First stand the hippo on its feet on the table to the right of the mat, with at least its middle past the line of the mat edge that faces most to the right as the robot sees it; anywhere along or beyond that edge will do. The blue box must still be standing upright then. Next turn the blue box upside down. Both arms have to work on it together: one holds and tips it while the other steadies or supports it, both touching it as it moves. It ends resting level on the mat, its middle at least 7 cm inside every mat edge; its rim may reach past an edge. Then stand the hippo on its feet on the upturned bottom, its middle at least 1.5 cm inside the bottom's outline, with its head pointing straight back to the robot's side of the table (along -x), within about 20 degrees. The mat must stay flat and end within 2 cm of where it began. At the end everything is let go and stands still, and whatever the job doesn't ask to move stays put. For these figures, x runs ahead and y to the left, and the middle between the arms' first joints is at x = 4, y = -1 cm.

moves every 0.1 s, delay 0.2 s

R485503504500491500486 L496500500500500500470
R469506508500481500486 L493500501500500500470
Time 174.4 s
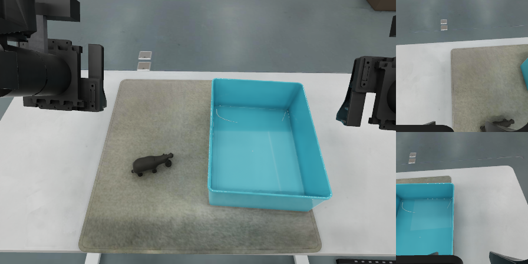C554 R572589319508572569600497491074 L449587328504570571600500494073

R445512511499467500500 L488500501500500500483
R428518511498457499500 L486500501
R420525509497452498500 L487500501
R417531507497449498500 L489500501
R418534504497449497500 L491501501
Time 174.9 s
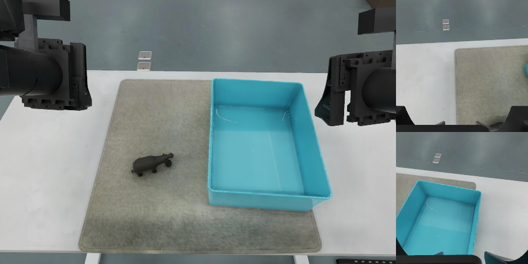C554 R558587321487568572598497520060 L446587328503570571600500496044

R418535502497448496500 L491501501
R419536502497448496500 L492502501
R419532503499447497500 L493502502
R419531501501447498500 L496502502
R418532500503447499500 L498502502
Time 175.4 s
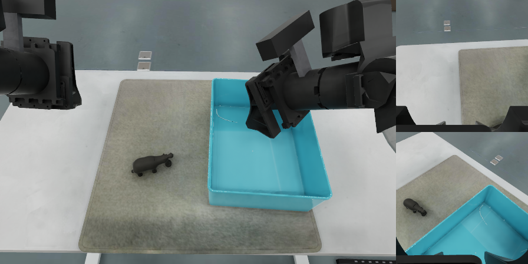C554 R529596323449570550567496574060 L441586328503570572600500496043

R419537498504448501500 L499504502
R422543496503450503500 L499505501
R432542492503456504500 L499505501
R439539490503461506500 L498505501
R452531489503469506500 L499505501
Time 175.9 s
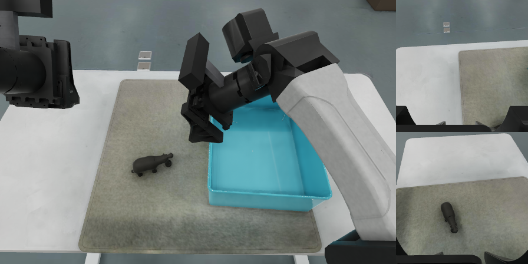C554 R501609324430570511510495599060 L441585328504569572600500495043

R461525490503475506500 L499505501
R476518492501484504500 L500505501
R485514494500490503500 L500505501
R492512495498495501500 L500504501
R494512496497496500500 L500503500
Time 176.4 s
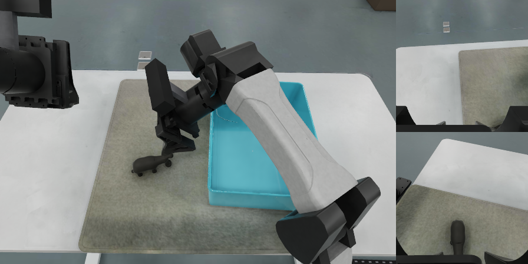C554 R486617323425565490478490597060 L441586328504569572600500494043

R495513496497497499500
R495513496497497499500
R495513496497498499500
R496512497497498499500
R498510498497499499500
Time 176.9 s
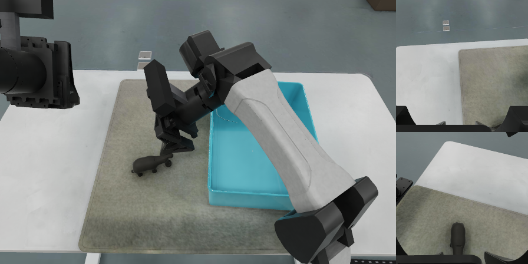C554 R485618322424564488476489596060 L441586329504570571600500494043

R500507499
R501503499
hold
R501498500
R501498500
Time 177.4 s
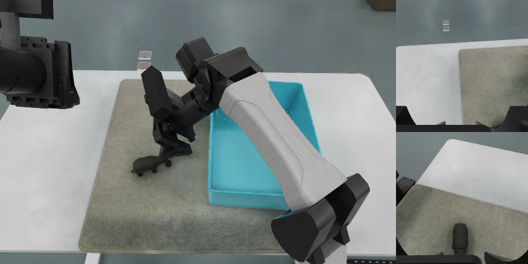C554 R485620322425565486475492596060 L441586329504570571600500494043

R501498500
R501498500
R501498500
R501498500
R501498500
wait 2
R492510501499500498500
R483523502497499495500
R477535499495498494500
R475545496495499493500
R484538494496501494500
R494529493497502495500
R501510495499502496460
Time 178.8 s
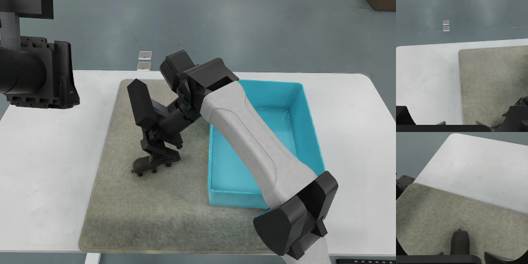C554 R478630320428567480471498596060 L441586329504570571600500494043

R503489499503502499460
R502489499502502499460
R502489500503502499470
R501489500503502499471
R501489500503502499471
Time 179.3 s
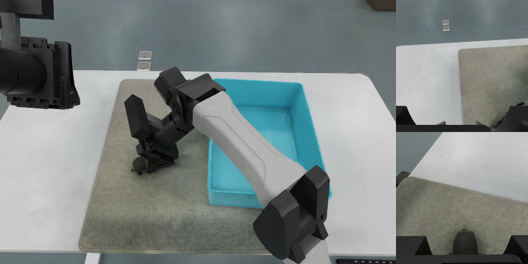C554 R477638319430568477471503596030 L441587329504570571600499494043

R504480501504501501490
R507471503504501502490
R510463504505500504490
R510457510508500507490
R506470510506499506490
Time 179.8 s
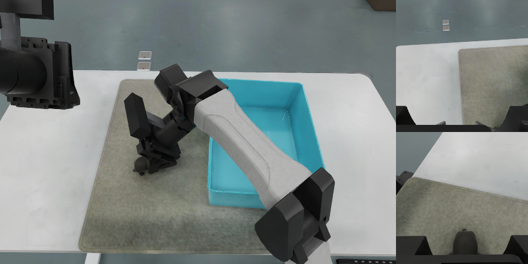C554 R479634317432570478472504596030 L441587329504570571600499494043

R505481510505500505490
R500494512504500505490
R500508509
R502505506
R502501507
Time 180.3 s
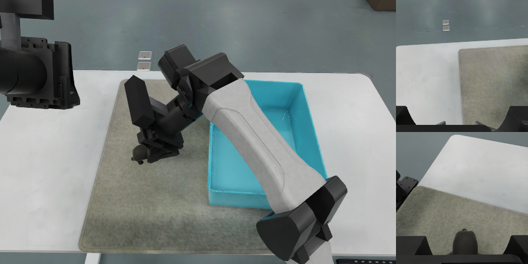C554 R480624318429568482473497596030 L441587329504570571600499494043

R501500506
R500501504
R499502502
R498502500
R499503499
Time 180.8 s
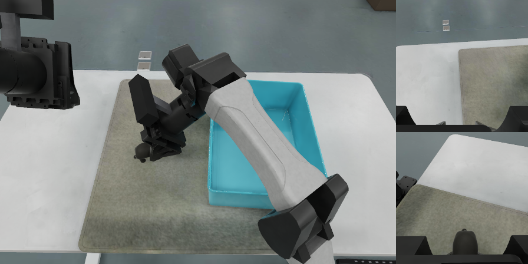C554 R480624320428567483473496596030 L441587329504570571600499494043

R499503500
R500503500
R500503500
R500503500
R500503500
R500503500
R500503500
R503484502503501503490
R505466504507502507490
R517442508512505512490
R529420509516507515490
R552416512515512513490 L510500507
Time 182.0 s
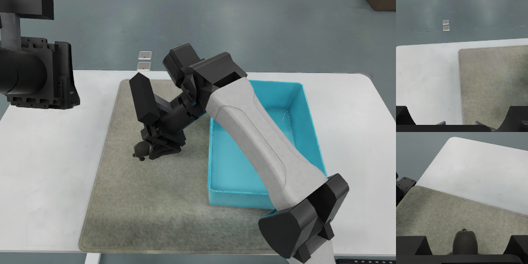C554 R480623321426565484473493596030 L441587329504570571600499494043

R565425516513515511490 L520501515498500499500
R575450517508517507490 L536502524
R578470518504518503490 L547502533498498499500
R579482514501518501490 L554500532499496499500
R579483510502517500490 L555498529501494499500
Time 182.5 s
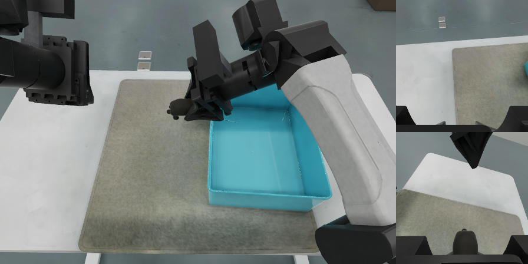C554 R503600331417555510494474597030 L448589333507573568600499491043

R581483502502517500490 L555499525502493499500
R581481497503517500490 L556500522503493499500
R580483490503518500490 L557501518503493499500
R579486486503518499490 L559503515503494499500
R578492479501519499490 L560503511504494499500
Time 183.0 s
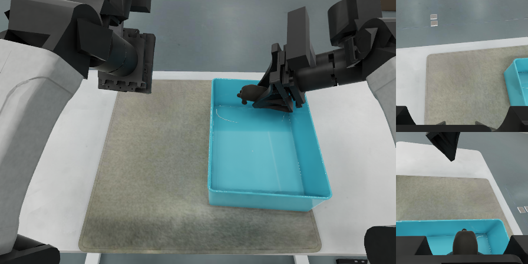C554 R541598337425557533525478594030 L475592342506575566600499491043

R577496476500519499490 L561504508505494498500
R573505471498520499490 L561506504506494498500
R570511468496519499490 L561507501506494498500
R554530470492516500490 L560509498506495498500
R540546474489512500490 L560511496506495497500
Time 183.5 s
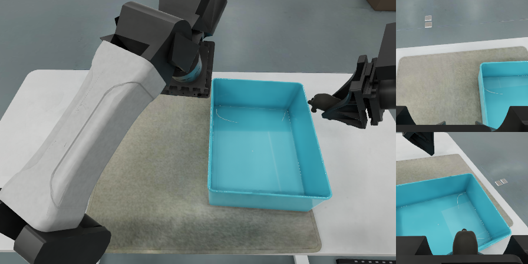C554 R572600330437559550550482585030 L499596343505574568600500492043

R519559482487506500490 L559514493506495497500
R506563487486502499490 L559516491507496497500
R501555491490500498490 L545523496506496497500
R500549492493500498490 L530529502505496498500
R500538494496500498490 L506537504500496501500
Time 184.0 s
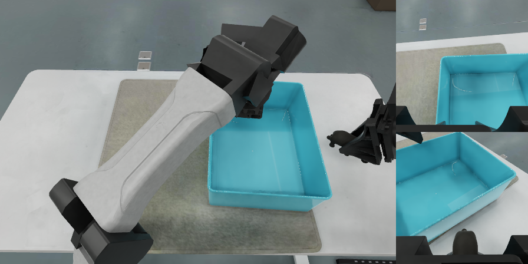C554 R584621322441565548562498579030 L523603339506570571600500492043

R499529494497500498490 L490530505499497502500
R499516496499499498524 L486512503
R499508497499499498524 L485498503503498497500
R500502498500499497523 L477487501504499496500
R500500498 L471484500504500496500
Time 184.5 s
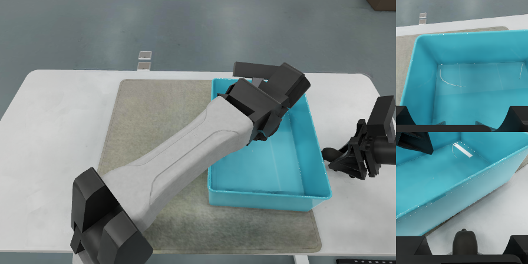C554 R584634320441567545562502579040 L526622340501572569600504495043

R507483494 L460484499503500497500
R515466490 L455485499502501498500
R519454492502500496500 L447487498
R524454496505500495500 L445489499
R515472498504499496500 L444492498
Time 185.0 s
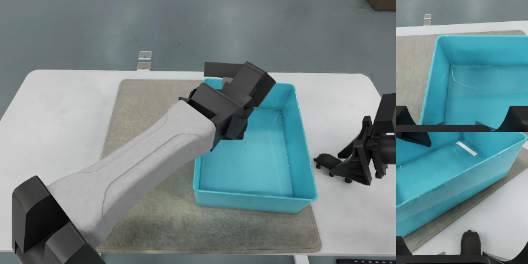C554 R586625316440568542561505579054 L510621340501570571600501497043

R510489501504499497500 L444492498502503500500
R504498502502499498500 L447492497501503500500
R503499501 L450493497501504500500
R502499500 L458494499502504499500
R502499500 L464494498502504500500
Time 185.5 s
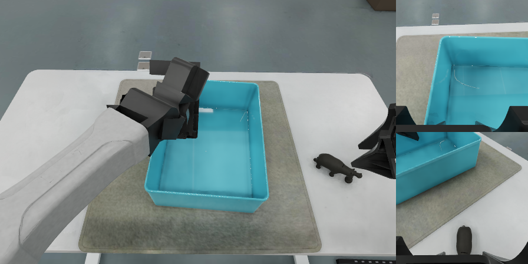C554 R589618316442568544561501579054 L488620339500570571600501499043

R502498500 L485478495501504500500
R502498500 L503461493500504500500
L529445491501503500500
L549433495506502498500
L569451494506501499500
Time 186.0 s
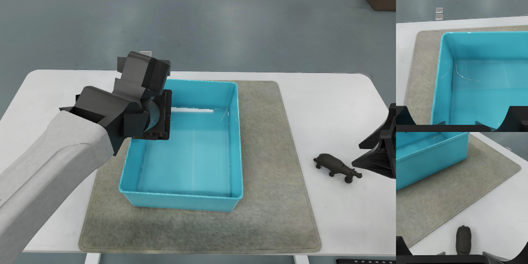C554 R590618316442568544561500579054 L476615335500574567600503497043

L574474493503499501500
L574494493502496503500
L573504494503495502500
L563506495504494501500
L554506496505494499500
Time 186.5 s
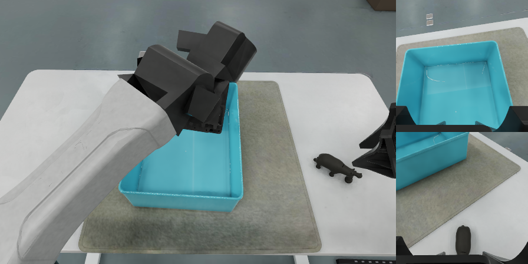C554 R590618316442568544561500579054 L507603328500574567599509489043

L541503498506494498500
L533502498505495498500
L521499500505496498500
L513497502504497497500
L508495503504498497500
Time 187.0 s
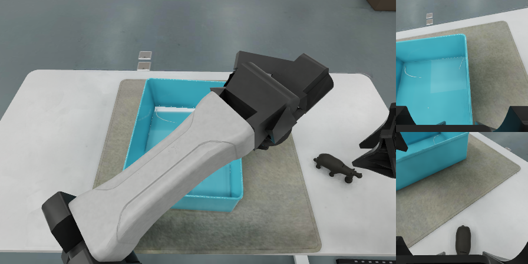C554 R590618316442568544561500579054 L522607325496573568599513492043

L507495503503499497500
L508496503503499498500
L508496503502499498500
L508496502502500498500
L505500500
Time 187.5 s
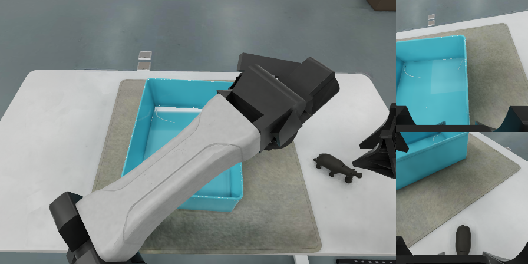C554 R590618316442568544561500579054 L523606325496572570599511495043

L502502499
L501502500
hold
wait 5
R496505509501501501460 L500512506498499500500
R492509517503502501460 L500523512496498500500
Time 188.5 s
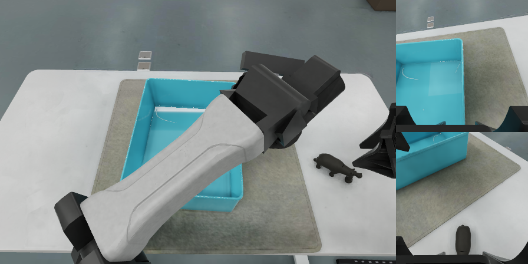C554 R590618316442568544561500579054 L524606325496571570599511494043

R483516527504503504462 L497538516493498502500
R468523528502503509483 L493550519491497503500
R455522528503502513500 L491550518492498503500
R448519525503502516500 L490545513493499502500
R441513518502501518500 L491533506495501502500
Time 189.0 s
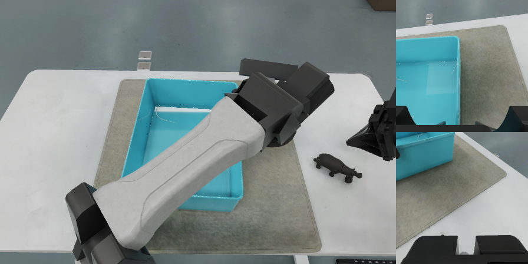C554 R588626331445563555563488577000 L526617332495573568600509498043

R436507512502499519500 L491523502496502502500
R431503504502497521500 L491510500497501501460
R430502497501495521500 L491501500498501500460
R430502488498494522500 L492497500498501500471
R431501482497492521500 L493497499498501499493
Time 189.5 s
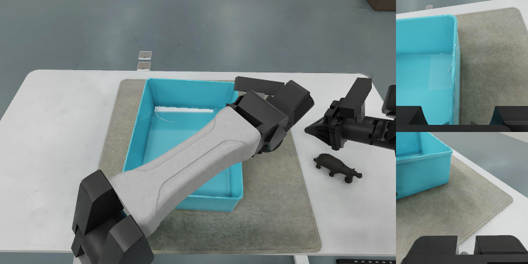C554 R570632343437548561564487576000 L525627334493575566599511497017

R436500477496492519500 L492497498
R441500474495492517500 L492497498
R450501475495493513500 L492497498
R457502477494494510500 L493497499
R465502481495496507500 L494497499
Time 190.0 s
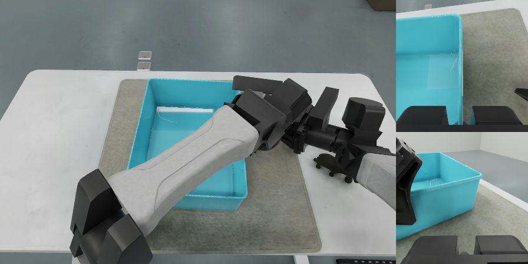C554 R548635342425531558560494580000 L525627334495576565599510497003

R471502485496497505500 L496497500
R481501487497499503500 L496491500501499499496
R488501489497499502500 L496485500501499497496
R488497489 L497476500501499492496
R485493489 L499467501502499487496
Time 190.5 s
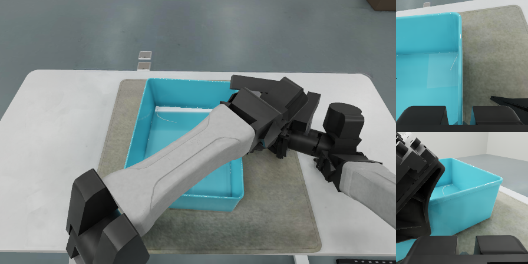C554 R538636339421528554557501582000 L524627334495577564599510496003

R484476484 L510450500502499477496
R486460480 L521438498502499470496
R502444478503499501500 L540430496503499465496
R517434480506499501500 L556425494503499462496
R534434480508498501500 L565427492503499462496
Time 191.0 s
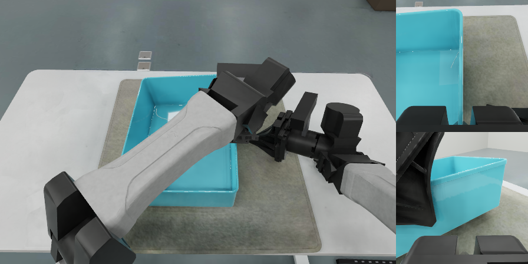C554 R536632335421532552557507582000 L523619334507579561600493497003

R548438481509498501500 L571437492502499464496
R548444483510496500500 L573457491499500468496
R542446485511494500500 L570470490497500470496
R531450489513493499500 L558475491497500471496
R524457494514492499500 L546472492498499471496
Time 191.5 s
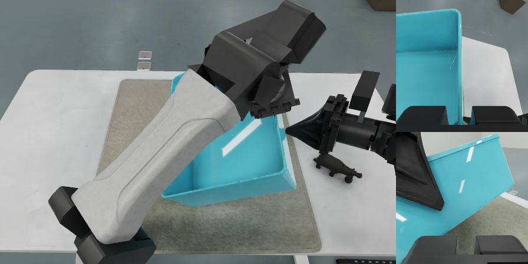C554 R554612328423533555561513578000 L543594332539566564587451497003

R510469498511493499500 L527471491498499472496
R498471499511493499500 L510470485497500472496
R479472498509494500500 L487469485497500469496
R465477498506495501500 L474473489495500465495
R450483495502496502500 L459487493493501466496
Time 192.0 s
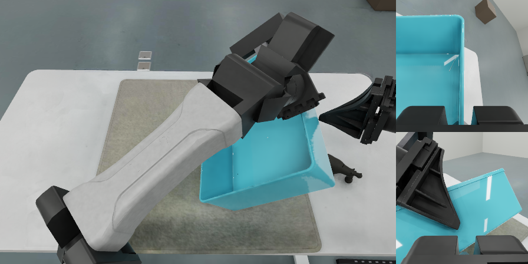C554 R564598327422529556559503581000 L554587331561546565563423495004

R443490489496498503500 L453496496492501467496
R443488488493500502500 L454498495492503468496
R446485491491502502500 L456498494492505470496
R451483494492503500500 L458497494492506472496
R456477497496504498500 L459493493493506472496
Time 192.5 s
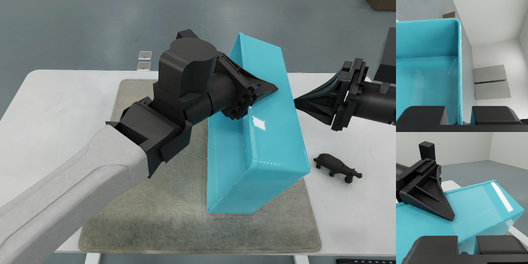C554 R545593328419527552553499585000 L533582332572517567525403498004

R466476499498504497500 L466492491495506476496
R473484500498504498500 L474497492495506480496
R485494502497504499500 L489500493495506487496
R492501502497503500500 L500502493495506493496
R495502500497502500500 L506501494497506497496
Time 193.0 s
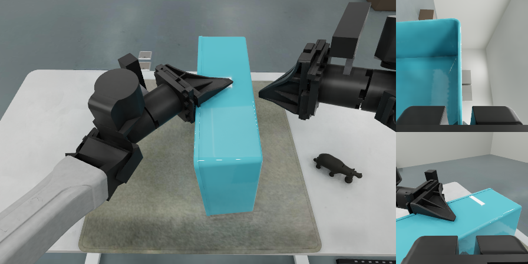C554 R530585327420531552554500584000 L515580333574493567492400499004

R495500498 L508502494497505498496
R494499497 L508501494497505498496
R493498497 L507501495497504498496
R494499497 L506501496497503498496
R496499498 L505501498498503498496
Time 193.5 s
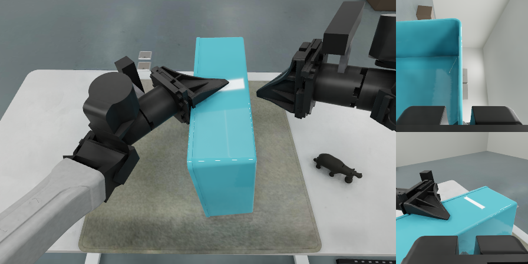C554 R530585328422533553557501582000 L514580332575492566489401501004

R499499499 L505501499
L504502499
L503501501
L502502503
L501502504
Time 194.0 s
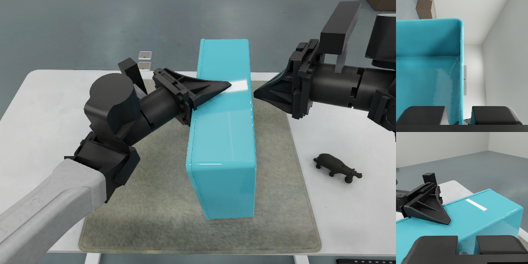C554 R529585327422533553556502582000 L515580331577492563488401503004

L500502503
L500501503
L500501503
L500501502
L500501502
L500501502
L500501502
L500501502
L500501502
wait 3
R492501500 L493500501500500497496
R484502500501499501500 L486499501499500493496
R479501501 L479500500498500490496
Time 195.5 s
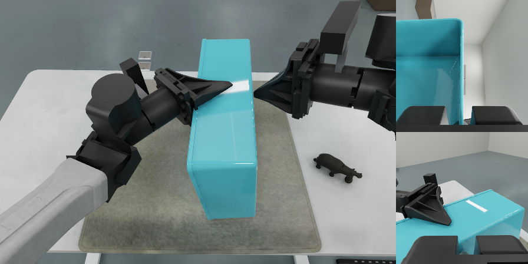C554 R529585327422533553556502583000 L516580331577491563487401503004

R476502499498499500500 L475500498497501489496
R483505497496499500500 L483500496497502492533
R489505499496500501500 L490500495498502496533
R494506499496500501500 L495500495499501498527
R495507499496499501500 L495499495501501499505
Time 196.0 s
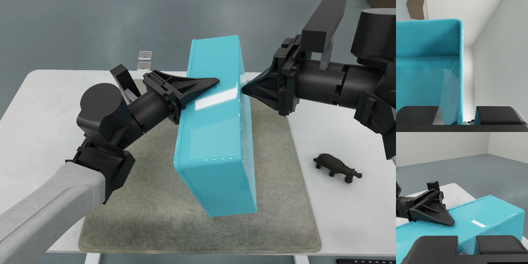C554 R523584328422532554557498582000 L510580333575484564476403504031

R495507499497499501500 L495499495
R494506499497499501500 L495499495
R495507499 L496499496
R497506500 L497497496
R498506501 L498495495
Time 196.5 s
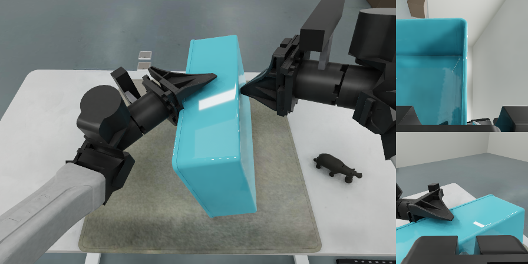C554 R522584327422532554557500582000 L510581333576484563475403506036

R499506501 L481497497
R499506501 L464499499
R500505500 L445503501501501502500
R502502500 L438507501500503503500
R502500499 L450514499500509511463
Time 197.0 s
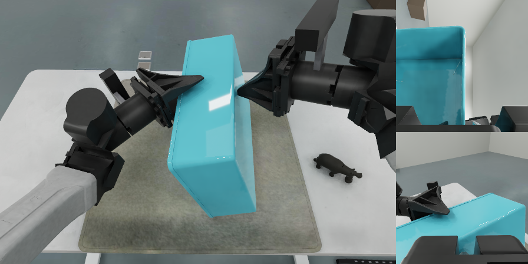C554 R521585328422533552556502583000 L502582333575484564475403504036

R502499499 L465520499499515519463
R497499500 L491530504500520525478
R492498500500500499500 L508530510508522527500
R484497501500500498500 L510519507513517520500
R478496503 L505506504516510513500
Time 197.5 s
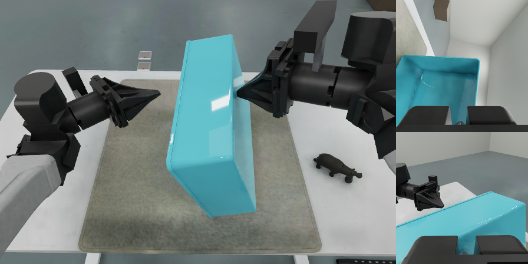C554 R521585327421533552556502583000 L483593337581505558491402520000

R472494506500502497500 L503494501514506507500
R470492508500504496500 L501490503511503504500
R466492509500505496500 L497492504507502502500
R464494510501506496500 L493495506505501501500
R461500511500506496500 L480508507504501501500
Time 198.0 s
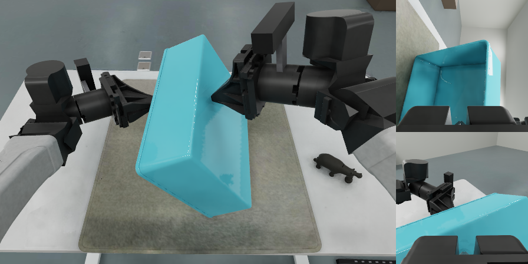C554 R506587326420538547551503586000 L484598337587511549506401511000

R454507511499505496500 L470520506504501501500
R449516508497503495500 L469533503503503501500
R448523507496503495500 L471542499502505500500
R451529506496503495500 L477546497500506502500
R454533506496503495500 L481547496499507503500
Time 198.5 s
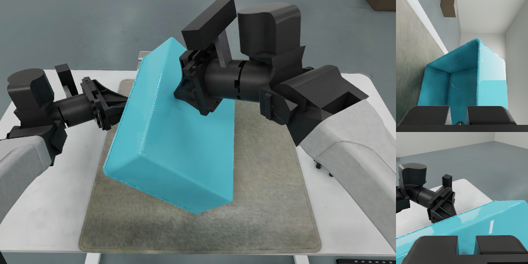C554 R491590329424542549554499584000 L471605341584510554507401509000

R460535506496503495500 L486547495497507511500
R463537506496503495500 L488546494496507518500
R471532506497503496500 L490534500503509526500
R477526508498503497500 L488522509511510532500
R484519507498503497500 L488508512515510526500
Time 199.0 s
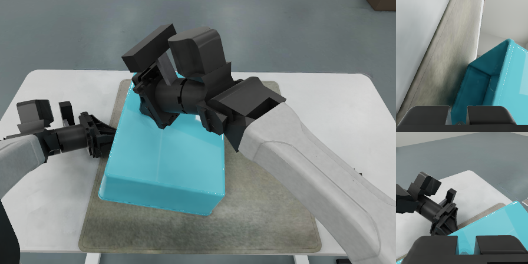C554 R473603329427549547554500584000 L461632335583534545516409539000

R487517506498503497500 L490501512514508518500
R487519506499503497500 L490495511511506509500
R486522505499502497500 L487491510507504504500
R485525505498502497500 L481487511506503501500
R486528504498502496500 L477485512507503500500
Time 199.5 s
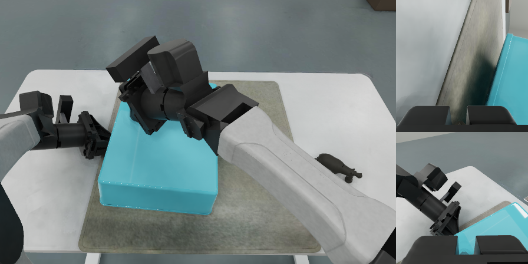C554 R468607330428551547554500584000 L457637336576550541540414532000

R490516505498502497500 L473486513508503499500
R493505504498502497500 L471484513509503498500
R495476508499503498500 L476477514509503498500
R495445513502503500500 L480476513509503501500
R524439523505503499540 L481474511507503503500
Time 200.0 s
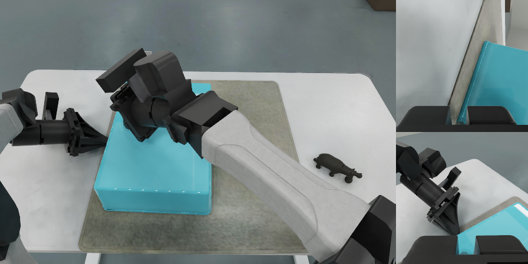C554 R464614330429556544553501585000 L447634337577549540538414533000

R555444530508504498540 L479472509507502505500
R583465534507504494540 L480471505511502511500
R596480541507504492530 L482472499513503517500
R599490530505501491512 L487474493514503522540
R596482516506498492506 L489470490516503526540
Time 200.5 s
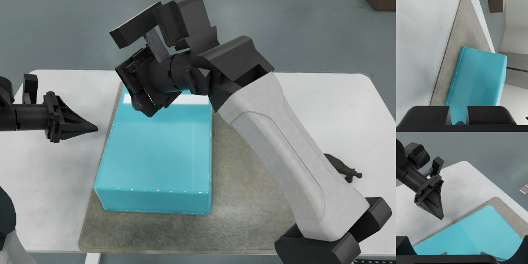C554 R480599337435561545557500582051 L441623338577548542540413527000

R595476501506496494500 L489467488517502528540
R595472494508496495500 L489469487517501528540
R595475486507496496500 L489474487515500528527
R594479481507496496500 L489479487514500528514
R591485474506496497500 L489483486512499526500
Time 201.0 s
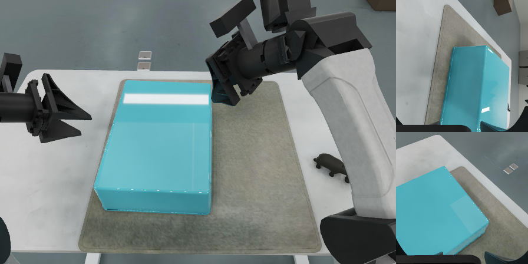C554 R520600344444570545560497580060 L438612333564559550563423511067

R589489469506497498500 L490487486510499525500
R585493461507498499500 L491488486509498523500
R582495457508498500500 L492488487508498522500
R575505454506499499500 L492488487508498520500
R570515456506499498500 L492488489507498519500
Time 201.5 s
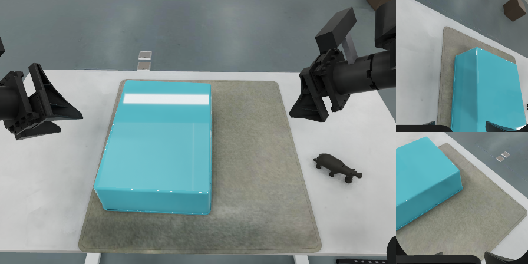C554 R563602331447571545564500576060 L435603327543565562583444501074

R557529467503498496500 L492491490506498516500
R547538476500497494500 L493492492505498515500
R533533484500497494500 L494494492504498513500
R526526487500497494500 L495494494504498512500
R518512492502498494500 L495496496503499509500
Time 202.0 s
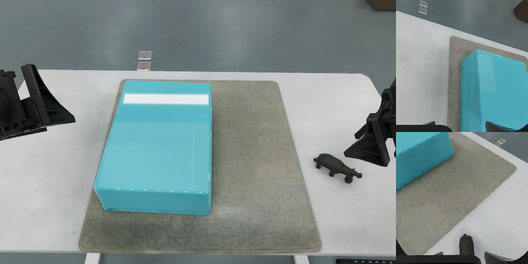C554 R585616317447573543567505574060 L434598323530566569591459499074

R514503496503499494500 L497498498501500506500
R510498499503499495500 L497500499500500505500
R509497498503500495500 L498500499500500504500
R509496498502500495500 L498500499500500504500
R509496498502500496500 L499500499500500503500
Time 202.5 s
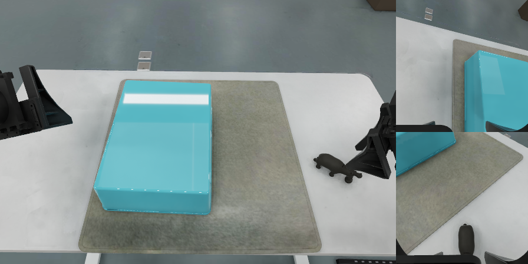C554 R588620316447574542565504576060 L433597322527566571593463499074

R508495498502500496500 L499499500
R506495498502500497500
R503495499
R501494499 L500498500
R500495499 L501498499
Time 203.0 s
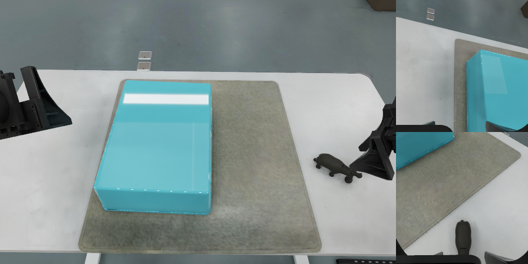C554 R590620315449575542565501576060 L432598322525567570594466499074

R500495500 L501498500
R500496501 L501498500
R500498501
hold
hold
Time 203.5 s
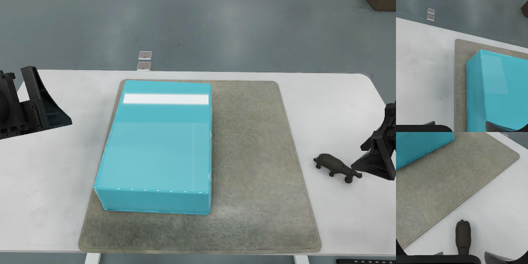C554 R590619315450575543565500576060 L433597322525566570594466499074

hold
R495513505
R489526510
R483539509
R476547505493500504500
R478541502492500504500
R482533499493500503500
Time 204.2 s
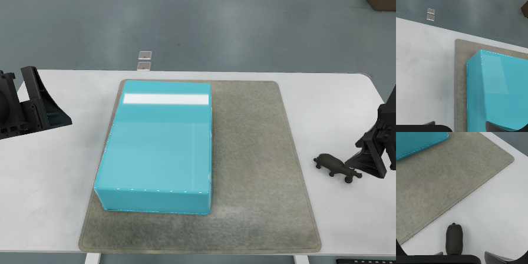C554 R589627320451574547565494576060 L433597322525566570594466499074

R487523498495501502460
R490517496495501502460
R492512496495500502460
R492510496496500502471
R492510496496500502471
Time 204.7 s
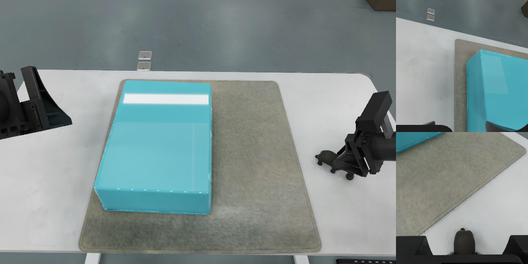C554 R586632321451574546565497576030 L433597322525566570594466499074

R492510496496500502471
R493498497496499501490
R495486498496499501490
R497472499
R502462507
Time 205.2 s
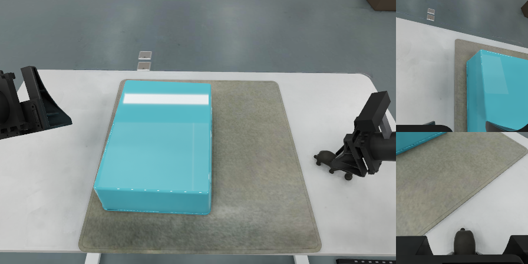C554 R584632319450575543565499576030 L433597322525566570594466499074

R503472509503500500490
R503488509
R502499506
R501500506
R501499506
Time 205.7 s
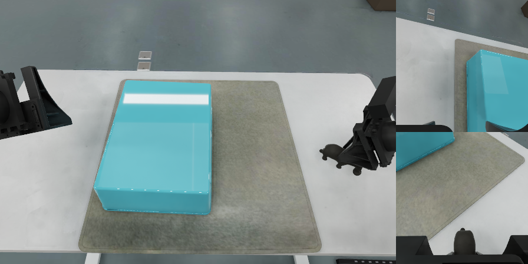C554 R584622319451576543565499576030 L433597322525566570594466499074

R502499506
R501499505
R500499503
R500499502
R500498501
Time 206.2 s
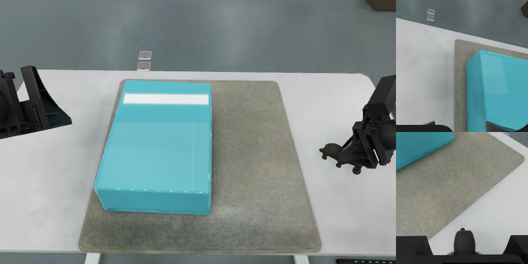C554 R584623320450576542565500576030 L433597322525566571594466499074

hold
hold
hold
hold
hold
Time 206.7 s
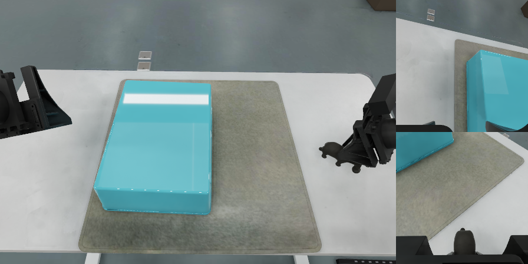C554 R584622320449575543565500576030 L433597322525566571594466499074

R487489501498504498490
R474478503497508496490
R456461503497516495490
R445446501498522494490
R438441498497530495490
R436444499497536497490
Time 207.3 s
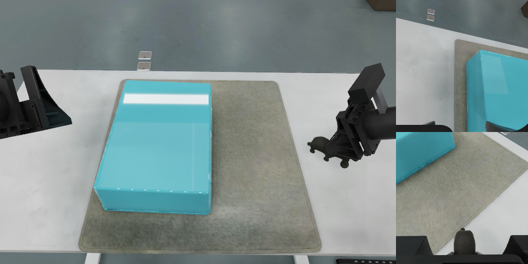C554 R574617322453578541568502573030 L433597322525566571594466499074

R435461501494541498490
R435475504493544498490
R435490506494545498490
R435503507496545497490
R435507504501544497490
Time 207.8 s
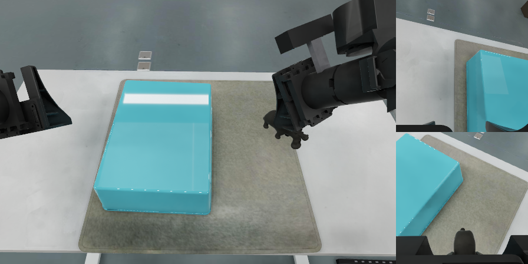C554 R539597322471581550587501550030 L433597322525566571594466499074

R435504502507542498490
R438502497512538500490
R441502495516535502490
R456509496514529501490
R468515499512523501490
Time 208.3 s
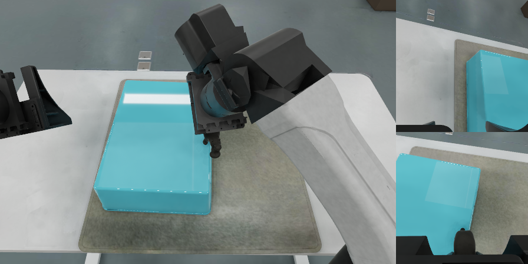C554 R501601319496582557599497511030 L433597322525566571594466499074

R486518503508517499490
R497518505505512498490
R502515504503508497534
R503509502502505497534
R503507499501503497532
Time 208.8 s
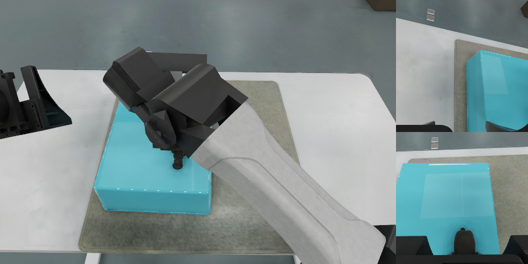C554 R491607319506576564600498493031 L433597322525566571594466499074

R502502499501502498511
R502495497501502498500
R502486495501502498500
R501468496507502503510
R500455497513501508511
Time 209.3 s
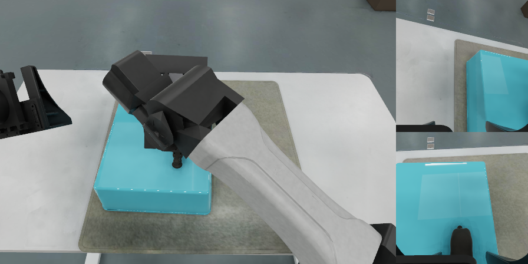C554 R493606318509578562600495492064 L433597322525566571594466499074

R525455501511500506506
R551454505508500504500
R576457503504498500500
R587466505502497498500
R583481498500494495500
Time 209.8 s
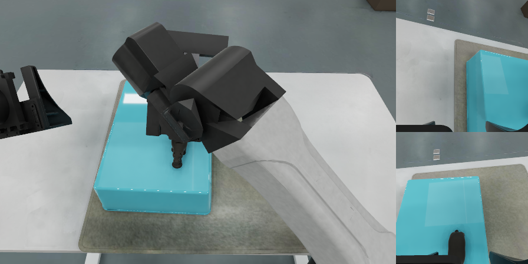C554 R499594319503573568600504491074 L433597322525566571594466499074

R575493491498492493500
R563500486497490492500
R554501485498490493500
R541501485499491495500
R532501485500492496500
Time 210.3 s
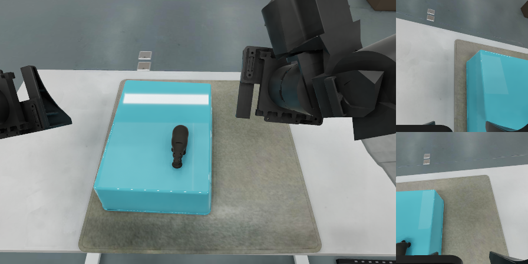C554 R534587319505573568600500493074 L433597322525566571594466499074

R518501489500493497500
R509501493500495497500
R503502495500497498500
R503502496
R504502496
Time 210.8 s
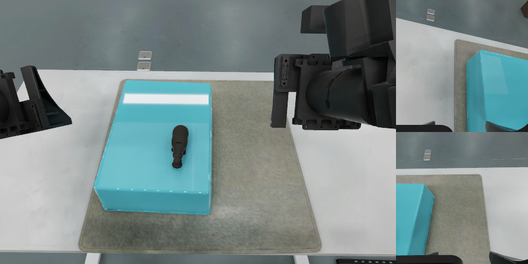C554 R542586317502573568600498498074 L433597322525566571594466499074

R504502497
R504500497
R503498498
R502498499
hold
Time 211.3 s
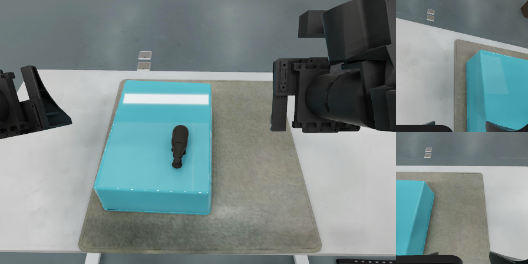C554 R542587316502573568600497500074 L433597322525566571594466499074

hold
hold
hold
hold
hold
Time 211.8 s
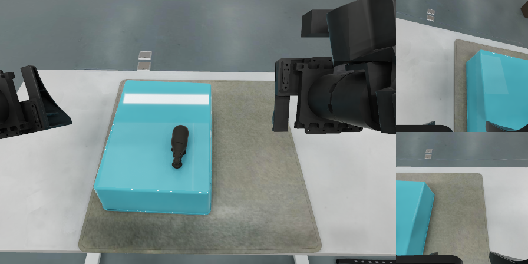C554 R542587315502573568600497500074 L433597322525566571594466499074

hold
hold
hold
hold
hold
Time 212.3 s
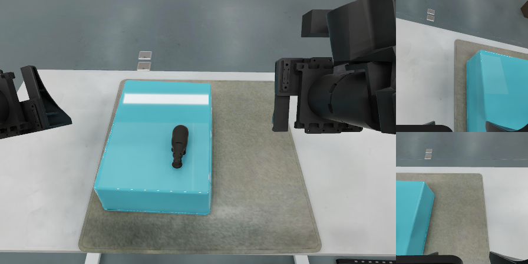C554 R542587315502573568600497500074 L433597322525566571594466499074

hold
hold
hold
hold
hold
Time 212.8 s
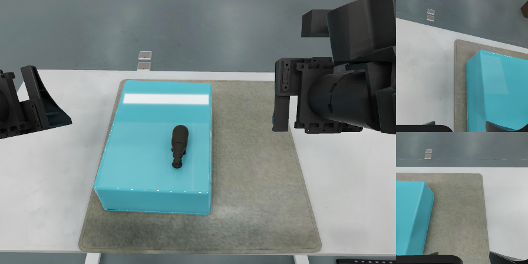C554 R542587315502573568600497500074 L433597322525566571594466499074

done
